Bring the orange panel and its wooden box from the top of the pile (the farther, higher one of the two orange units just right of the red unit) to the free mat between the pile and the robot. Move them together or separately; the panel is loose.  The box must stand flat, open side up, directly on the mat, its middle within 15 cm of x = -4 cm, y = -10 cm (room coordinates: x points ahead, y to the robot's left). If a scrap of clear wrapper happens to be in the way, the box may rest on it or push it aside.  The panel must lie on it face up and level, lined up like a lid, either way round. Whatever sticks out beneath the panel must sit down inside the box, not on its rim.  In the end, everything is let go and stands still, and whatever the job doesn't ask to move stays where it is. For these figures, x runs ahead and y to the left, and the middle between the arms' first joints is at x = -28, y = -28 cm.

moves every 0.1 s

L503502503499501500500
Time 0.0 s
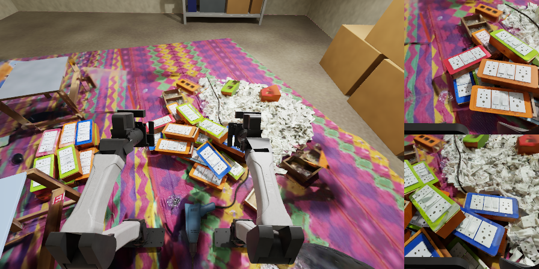C551 R543656363503565576600499497073 L439653363502562578600499498073

L505504507498502499500
L511510516494504499500
L518518525491507498500
L525526529488509497500
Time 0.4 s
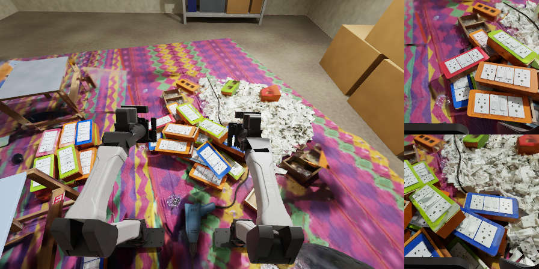C551 R543656363503565576600499497073 L441653368504563577600498496073

L528529528486510497500
L526525525488510497500
L526522526489510496493
L527522527488510496493
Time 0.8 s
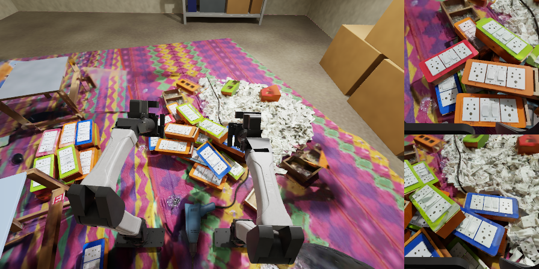C551 R543656363503565576600499497073 L448660377512573568599494489069

L527523526489510497500
L528526526488511497500
L528526525487511497500
L526524526489511497500
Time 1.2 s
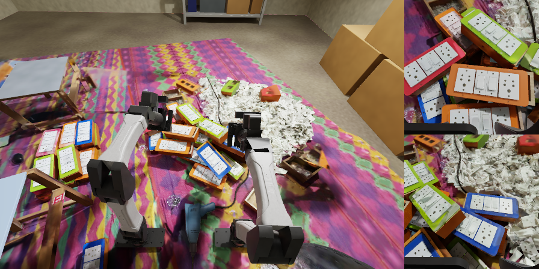C551 R543656363503565576600499497073 L457667388520580556597489480066

L525524523490510497495
L522522518491509497495
L520519516492508498500
L518518512493508498500
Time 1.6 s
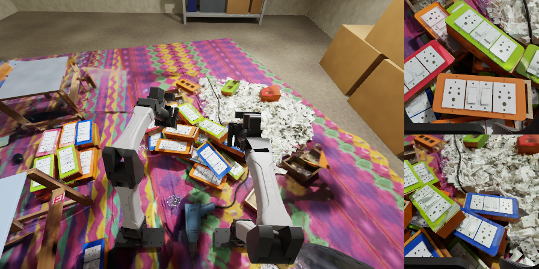C551 R543656363503565576600499497073 L462671395526584548596485475061

L516517510494507499500
L513516506494506499500
L511516505494505499500
L510515504494505499500
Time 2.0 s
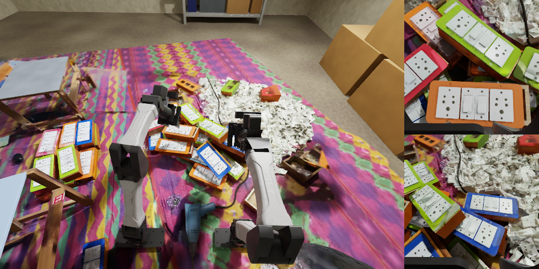C551 R543656363503565576600499497073 L465672398528585545595483472061

L510516504494505499500
L511517504495505499500
L511517504495505499500
L509516500495504500500
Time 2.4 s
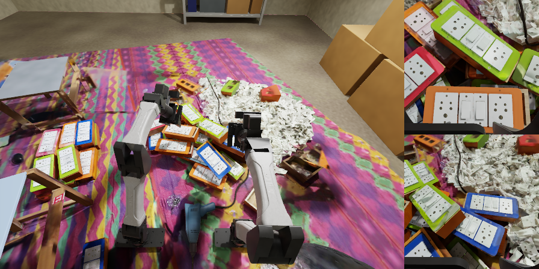C551 R543656363503565576600499497073 L466673400530585543594482470061

L508515499495503500500
L506514497495503500500
L506513498496503500500
L505514497496502500500
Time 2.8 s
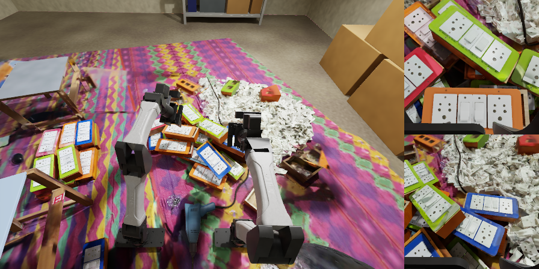C551 R543656363503565576600499497073 L467673400530586542594482470061

L505514497496502500500
L504513497496502500500
L503511497497502500500
L501507498
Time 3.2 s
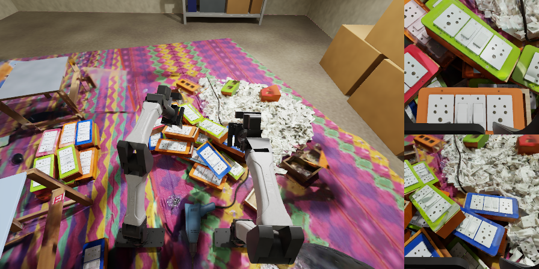C551 R543656363503565576600499497073 L468676400531587539593481468061

L500502498
L500501498
L500501498
hold
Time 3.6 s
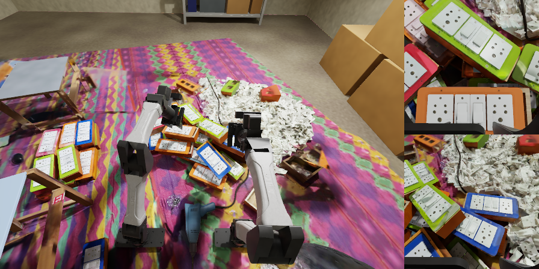C551 R543656363503565576600499497073 L468677400531587538593481468061

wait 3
L500498501
L500498501
L500498501
L500498501
L500498501
L500498501
L500498501
L500498501
L500498501
L500501501
L501504501499500500500
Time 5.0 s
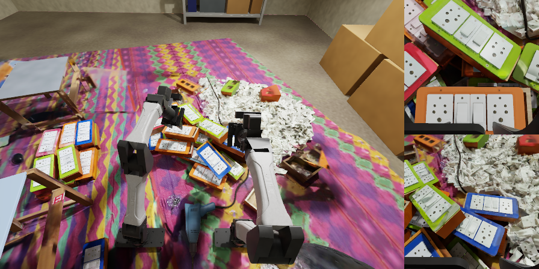C551 R543656363503565576600499497073 L468677400531587538593481468061

L501505500
L501508500
L501511500497500501500
L500511500497500501500
L500514500496500501500
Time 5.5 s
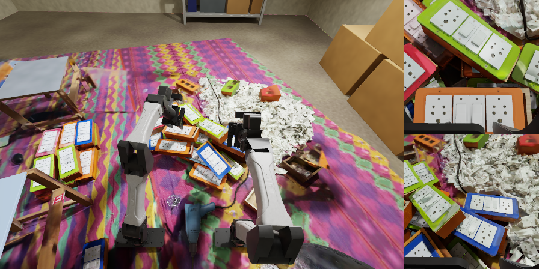C551 R543656363503565576600499497073 L469678400531587538593481468061

L499516500496500501500
L499518500495500501500
L499518500496500501500
L499518501495500501500
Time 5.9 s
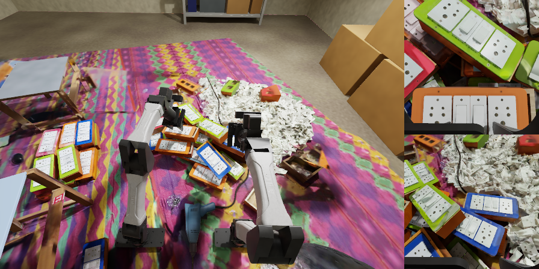C551 R543656363503565576600499497073 L469680400531588536593480468061

L499518500495500501500
L499519501495500501500
L499517501496500501500
L499520501496500501500
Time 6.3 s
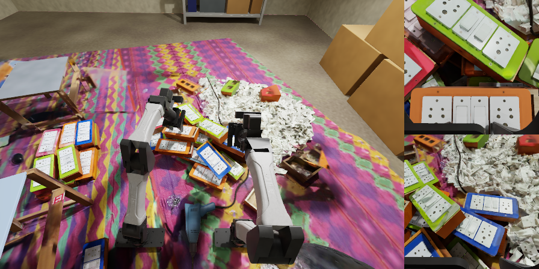C551 R543656363503565576600499497073 L469682400531589534593480469061

L499522500495500501500
L499526500494500501500
L500500500500500500500
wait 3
L500501500500500500460
L500501500500500500460
L501501499499500500460
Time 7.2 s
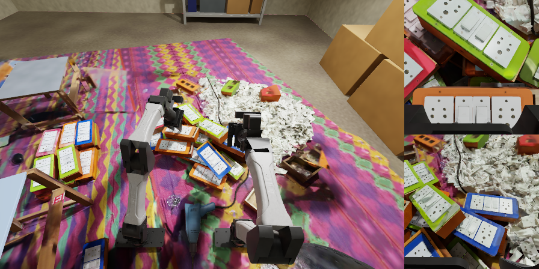C551 R543656363503565576600499497073 L468682400530589535593481468040

L501501499499500499462
L501501499499500499462
L501501499499500499462
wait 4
L501495500501500499490
L501490500502500499490
L501476500505500499490
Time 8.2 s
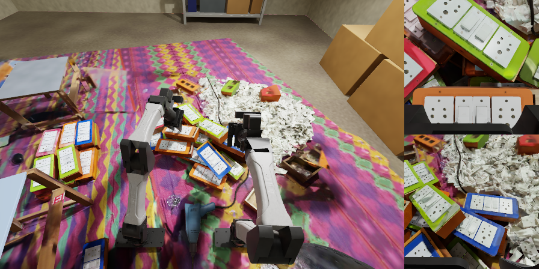C551 R543656363503565576600499497073 L468682400530589535593481468040

L501462500509500498490
L500445502514500498490
L499428503518499498490
L488421495519499500490
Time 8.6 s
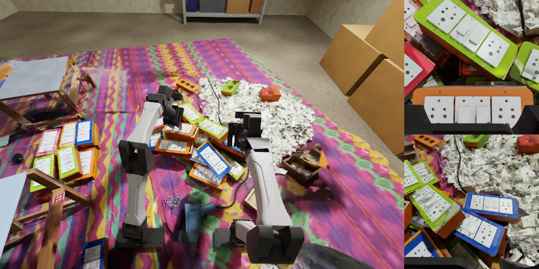C551 R543656363503565576600499497073 L469674399533587538592480467040

L476423486518499501490
L461444473512498504490
L448469464505498506490
L438490462500497508490
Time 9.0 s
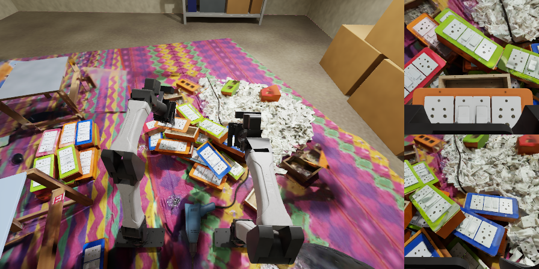C551 R543656363503565576600499497073 L460659390532583545593483466040

L437499463498498508490
R495501501499501499500 L440502462499498508490
R490502501498503499500 L443500460501499508490
R478504503496508497500 L444501461503499508490
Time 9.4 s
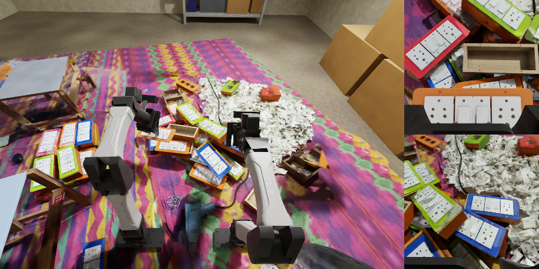C551 R541655364503564577600498497073 L442664378526588540595485471040

R467509504493512495500 L445503464504498508490
R457514506490518493500 L444507464504498508490
R455516507490524491500 L445510463503498508490
R453515512492527490500 L445511463502498508490
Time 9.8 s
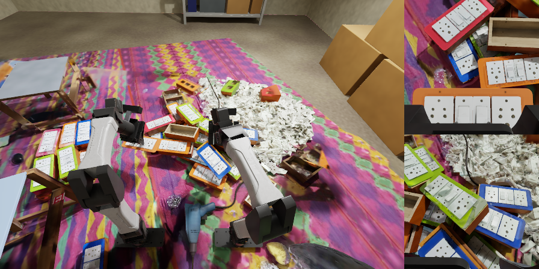C551 R523659365515574566599489490073 L425669366521589540596489476040

R453514517495528490500 L445511463502498508490
R457515526500524493491 L447511465502499509490
R460518533503519495492 L449511465502499509490
R470518532504514497493 L456509470503500508490
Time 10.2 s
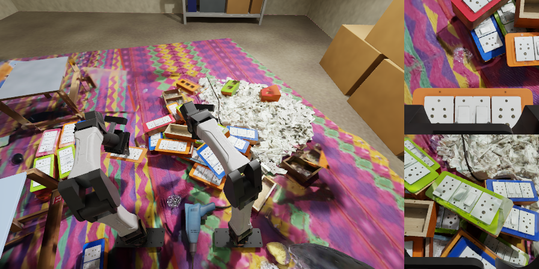C551 R507664373532575557594480474062 L409675355516591539598492481040

R476519528503509498500 L462506474503500508490
R484515518502506499495 L472502482503501507490
R489512512500504499500 L480499487502501506490
R494509505 L487496492503501506490
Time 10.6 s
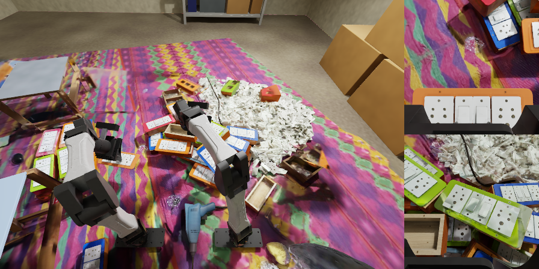C551 R502667380535574558593481468056 L402678350513591540598494481040

R496508502 L491496494503501505490
R498508499 L493495495502501505490
R498508499 L492494496502500505490
R498509498498501497500 L492494496502499505490
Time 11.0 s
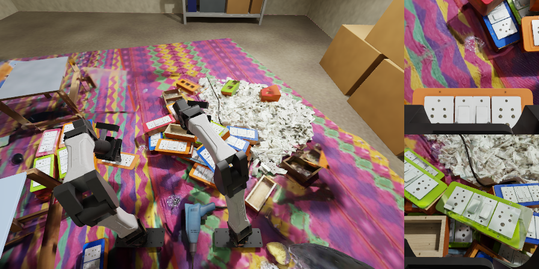C551 R502667381535574558593481467056 L401678350514591540598494479040

R498509498498501497500 L492494496502499505490
R498508499 L493495496502499504490
R499505500 L495498496500499503490
L496501497
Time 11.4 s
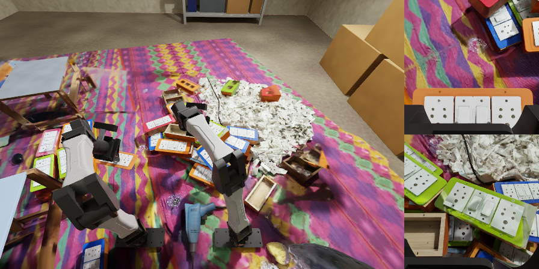C551 R502669380537574556592479467056 L400676350511590542598497480040

L497502498
L498501499
hold
hold
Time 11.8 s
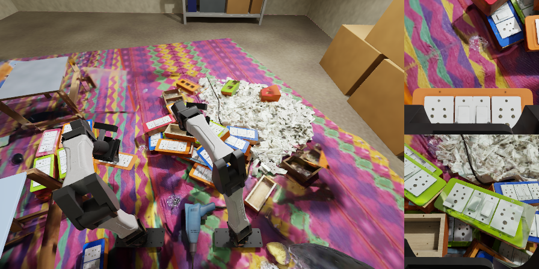C551 R502669380538574556592478467056 L399677349510590541598498480040

hold
hold
R498501503
R495503506
R489509514501499500491
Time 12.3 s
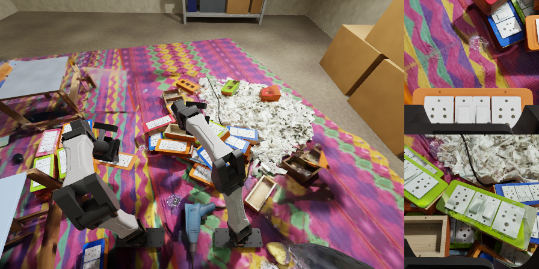C551 R501669382537573557592479467053 L399677349510591541598499480040

R485514520501499500491
R481518525501499500490
R481517527501499500495
R485513521
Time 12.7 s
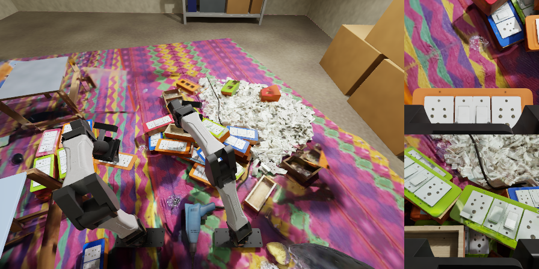C551 R495674390537573558592480467037 L399677349510591541598499480040

R492513514499499500500
R497513510497500500500
R498514509496500500500
R501516508495500501495
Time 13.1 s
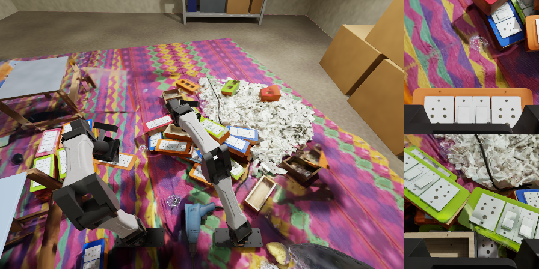C551 R493678393537574557592479467037 L399677349510591541598499480040

R503515505495500502495
R504513503495500502500
R505512504495500503500
R505510504495500502500
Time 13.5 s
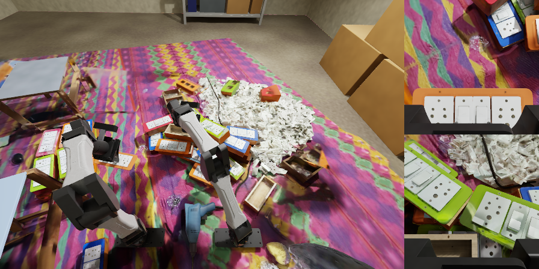C551 R493680394537575555592479467033 L399677349510591541598499480040

R504512503495500502500
R504512503495500502500
R504510503496500502500
R504508502497500502468
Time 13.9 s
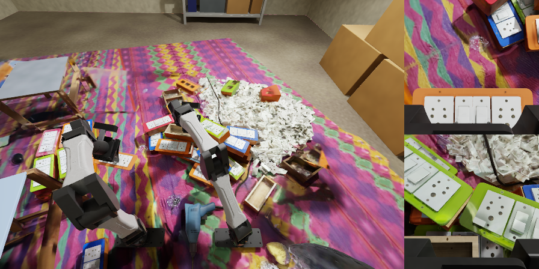C551 R493683395536577552592479467026 L399677349510591541598499480040

R504506502497500502468
R503505501497500501482
R504506501497500501494
R504507502498500501495
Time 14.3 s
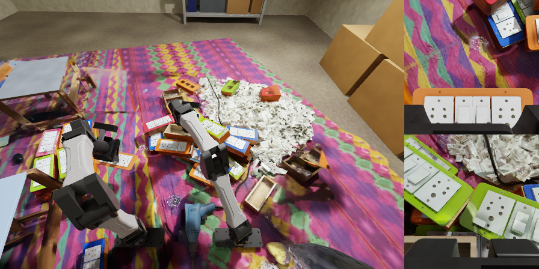C551 R493682395535578552592479468007 L399677349510591541598499480040

R504507501498500501495
R504506500
R503505499
R503505498
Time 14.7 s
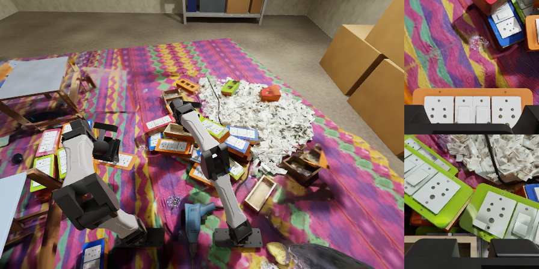C551 R493683395534578552593481467006 L399677349510591541598499480040

R503504498
R502504498
R502501498
R501501498
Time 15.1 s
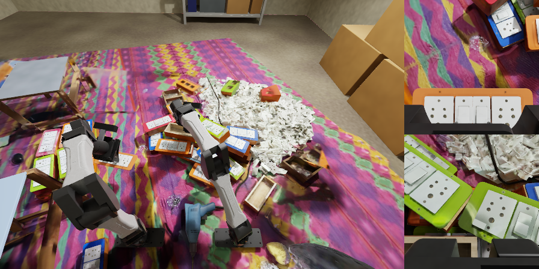C551 R494684395535579551592480467007 L399677349510591541598499480040

R501500499
hold
R500495498
R499490498501499500494
R496476497504499502494
R494464496507499503494
R492449492509499507494
R491435489512499510494
R487428476513498514494
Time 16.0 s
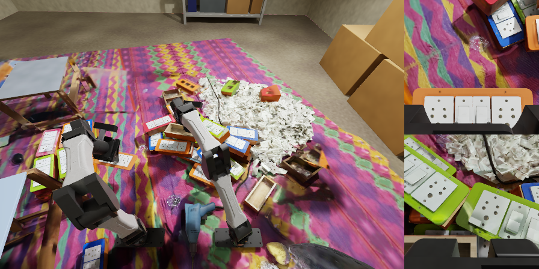C551 R494679393533579552593482467006 L399677349510591541598499480040

R483425466514498517495
R476443450510496515495
R471465441507495512495
R469485436503495509495
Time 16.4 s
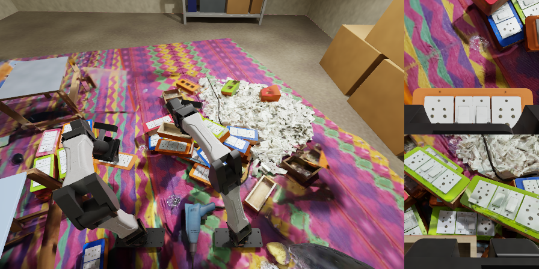C551 R490668378524578557596491472006 L399677349510590541598499480040

R470493436501496508495
R472494439502497508495
R474492442503498509495
R476499446505499510495
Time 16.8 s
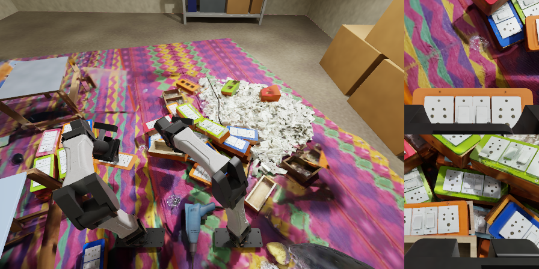C551 R482675358520582554597490479006 L399677349510590541598499480040

R477508451505500510495
R481521459505501509495
R484529466506502508495
R488533473506503507495
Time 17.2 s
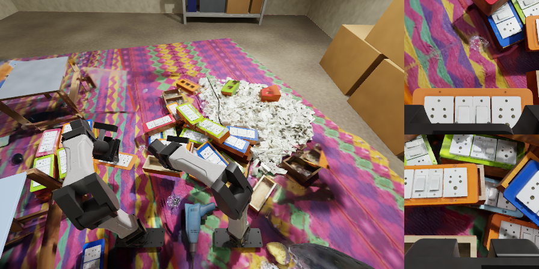C551 R477690344516583554598493482006 L399677349510590541598499480040

R490534477507504506495
R490530484507504507495
R490528489507503506495
R491521495506503505495
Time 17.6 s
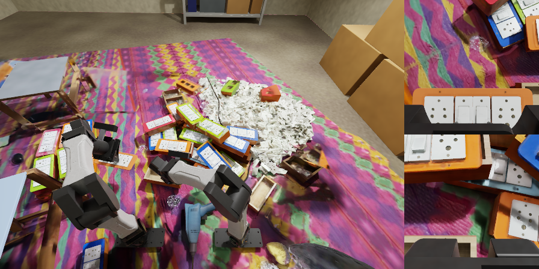C551 R476705338514582556598496481006 L399677349510590541598499480040

R492518499505503504495
R493513501505502503495
R494508501504502502495
R496503499503501500495
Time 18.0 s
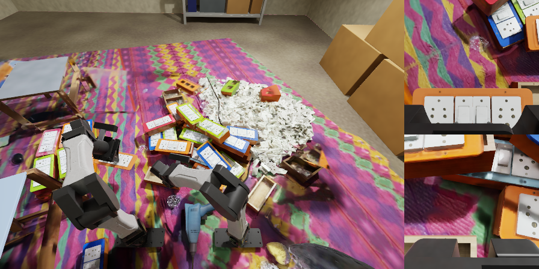C551 R475709338513581557598499479006 L399677349510590541598499480040

R496503499
R496503499
R496503499
R496503499
R496503499
R496503499
R496503499
R496503499503501500540
R496503499503501500540
R496502499502501500534
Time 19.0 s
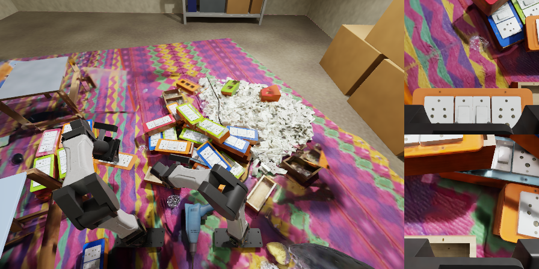C551 R475711338514581557598498479042 L399677349510590541598499480040

R495496500502500502512
R495494501503500502500
R496494501
R498495501
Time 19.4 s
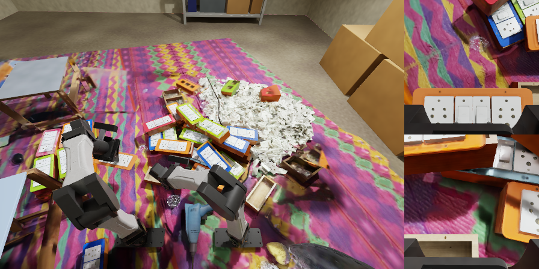C551 R474711337514580559598498479045 L399677349510590541598499480040

R498495501
R499496501
R498491502
R498487502502500501500
R497474504506500501500
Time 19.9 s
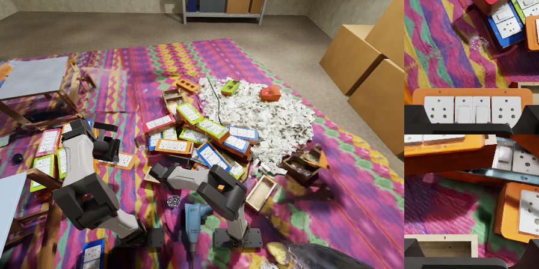C551 R475711337515579559598497479045 L399677349510590541598499480040

R496460507509500500500
R502450508511499501500 L504501498
R507445510511499503500 L509502497
R527452506507498502500 L521504492
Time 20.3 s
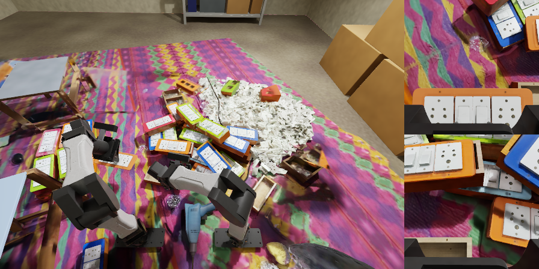C551 R477698338514574566598500479045 L400677349510590542598499480040

R542461503503496500500 L532507486
R557472499500494497500 L548509479
R562480496497493495500 L554509476
R557483493496491495500 L556511473499497501490
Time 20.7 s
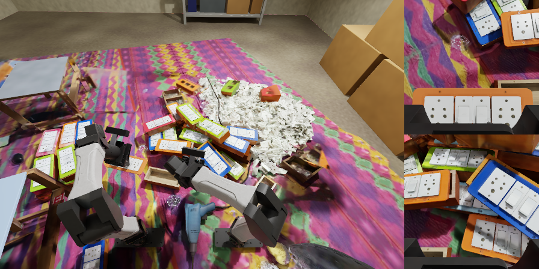C551 R493687338512571570598503480045 L415679344512590543597498477040

R552485492495490495500 L555512472499496501490
R543489491494490495500 L553514472498495502490
R536493491494491495500 L552515473498494502490
R525498492494491496500 L547519477497492502490
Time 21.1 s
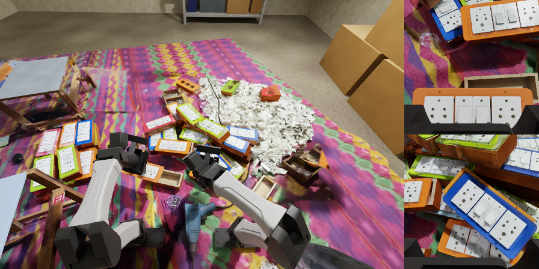C551 R507681337510571569599501484045 L434681337514589543596498473040

R518501492494492496500 L543523480497491502490
R510504493495493497500 L531526487497491502490
R505505493495495497500 L523527491498491502490
R503505494496496498500 L512522494499492502490
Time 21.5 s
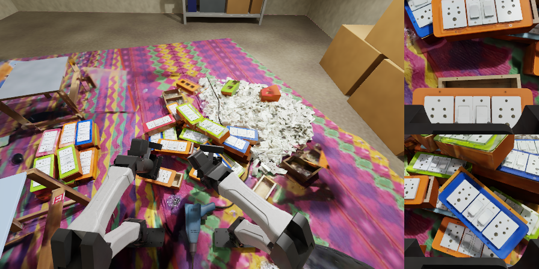C551 R510680336509572568599500487045 L447687335513590543597497475040

R503505495496497498500 L507518494498493503490
R503504496497497499500 L501513494498494503490
R503504496497498499500 L498511494498496503490
R503504496497498499500 L496511493498497503490
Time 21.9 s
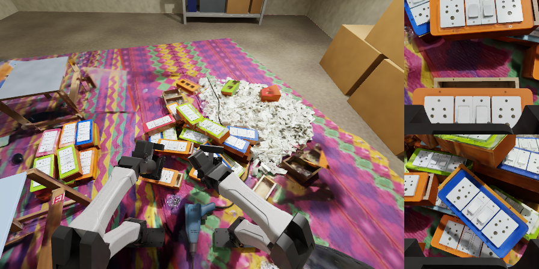C551 R510681336508574567599499489045 L449689335512589543598498479040

R501503498 L496511493498498503490
R501502499 L497510493498498503490
L497510493498498503490
L497507494498498502490
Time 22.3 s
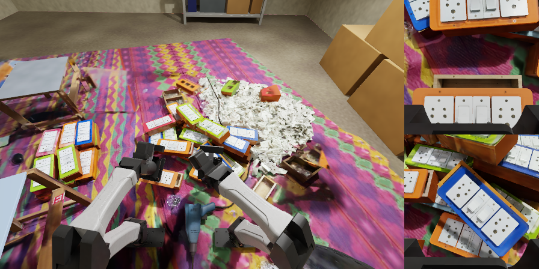C551 R510681335508575566600498490045 L448691334509590542598499480040

L498504497
hold
hold
hold
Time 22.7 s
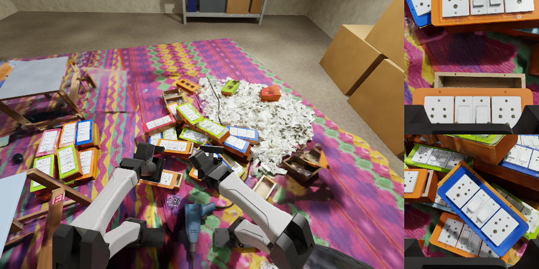C551 R510681335508575566600498490045 L448692333508591541598500481040

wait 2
L503502503
L505505506501501500490
L509511511501502499490
L510517512
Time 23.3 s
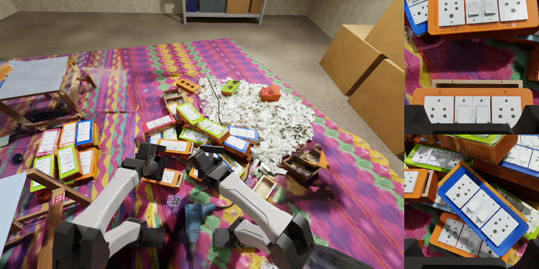C551 R510681335508575566600498490045 L450693337510589545598500480040

L508516508
L505516504497500500490
L503515504
L503515503
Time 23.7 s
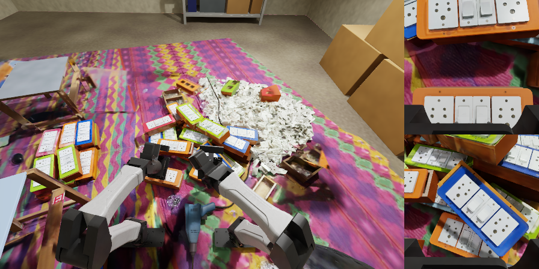C551 R510681335508575566600498490045 L452697339510589545598499479040

L501514500
L500513500
L500512500
L499510499
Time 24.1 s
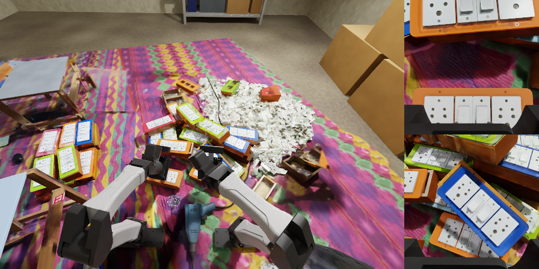C551 R510681335508575566600498490045 L452700340510589544598499479040

L499510498
L499510499
L500509499
L499507499
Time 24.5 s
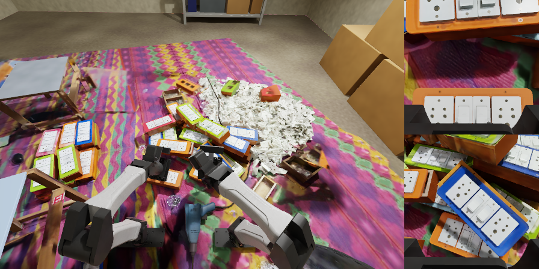C551 R510681335508575566600498490045 L452702340510589544598499479040

L499505499
L500504499
L499504499
L499504499
L500503500
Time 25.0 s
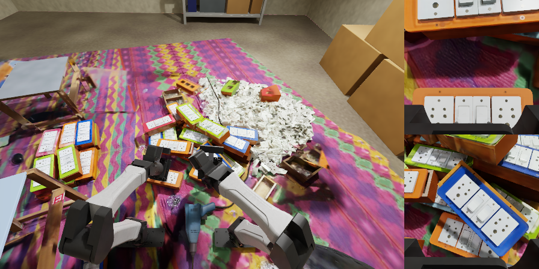C551 R510681335508575566600498490045 L452703340510590543598499479040

hold
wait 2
L500501500499500500520
L500501500500500500520
L500500500500500500519
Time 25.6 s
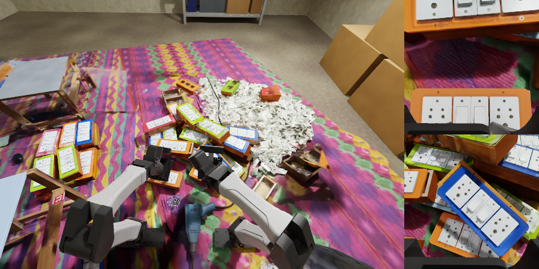C551 R510681335508575566600498490045 L453703340510590543598499479058

L498501499
L498500499
L499500498
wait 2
L499496500501500500500
L499492501503500499500
L498477503507501499500
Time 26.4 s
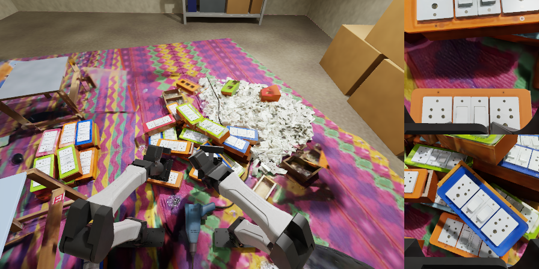C551 R510681335508575566599498490045 L453702340510589543598499479058

L496462505511501498500
L488448504512501498500
L481438505511501498500
L482439507511502498500
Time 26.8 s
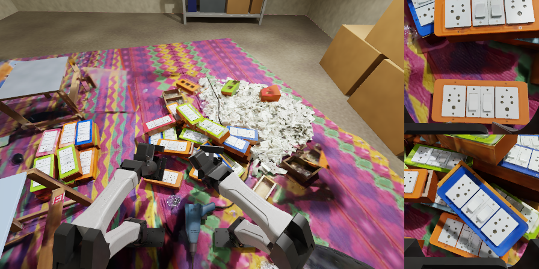C551 R510681335508575566599498490045 L447690337508587548598501482058

L486444508510504497500
L493459506508505497500
L497469506507505497500
L501478505506504498500
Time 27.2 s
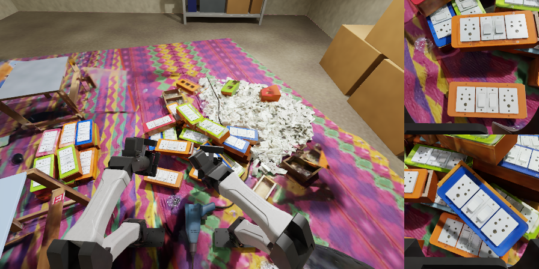C551 R510681335508575566599498490045 L443681338509585551598500482058

L502482505505504498500
L503484505505503498500
L503484505505503498500
L503485505505502498500
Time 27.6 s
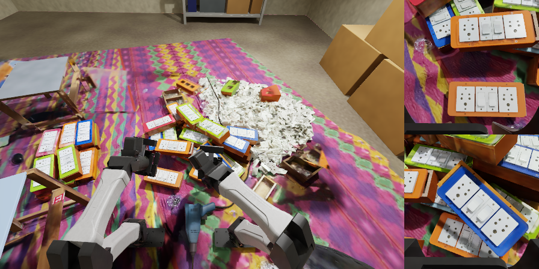C551 R510681335508575566599498490045 L443680338510585551598500480058

L503485506505502498500
L502487505505501499500
L501492503503501499500
L501497501
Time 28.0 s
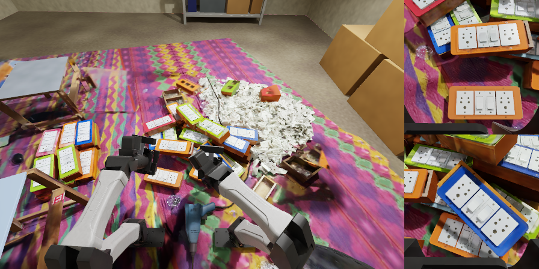C551 R510681335508575566599498490045 L443677339512583555598499479058

hold
hold
hold
hold
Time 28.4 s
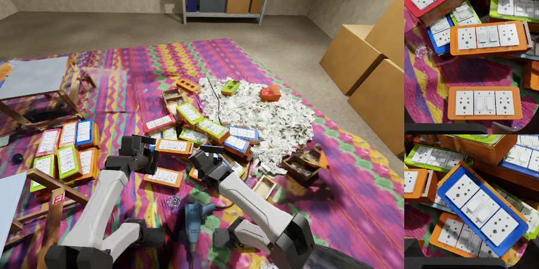C551 R510681335508575566599498490045 L444677339513583555598499479058

hold
hold
hold
hold
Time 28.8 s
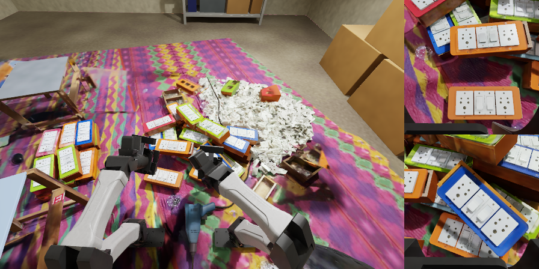C551 R510681335508575566599498490045 L444677339513583555598499479058

hold
hold
hold
hold
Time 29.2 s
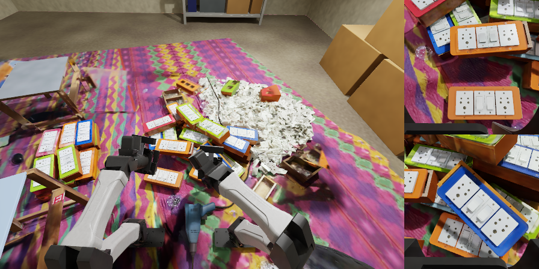C551 R510681335508575566599498490045 L444677339513583555598499479058

done
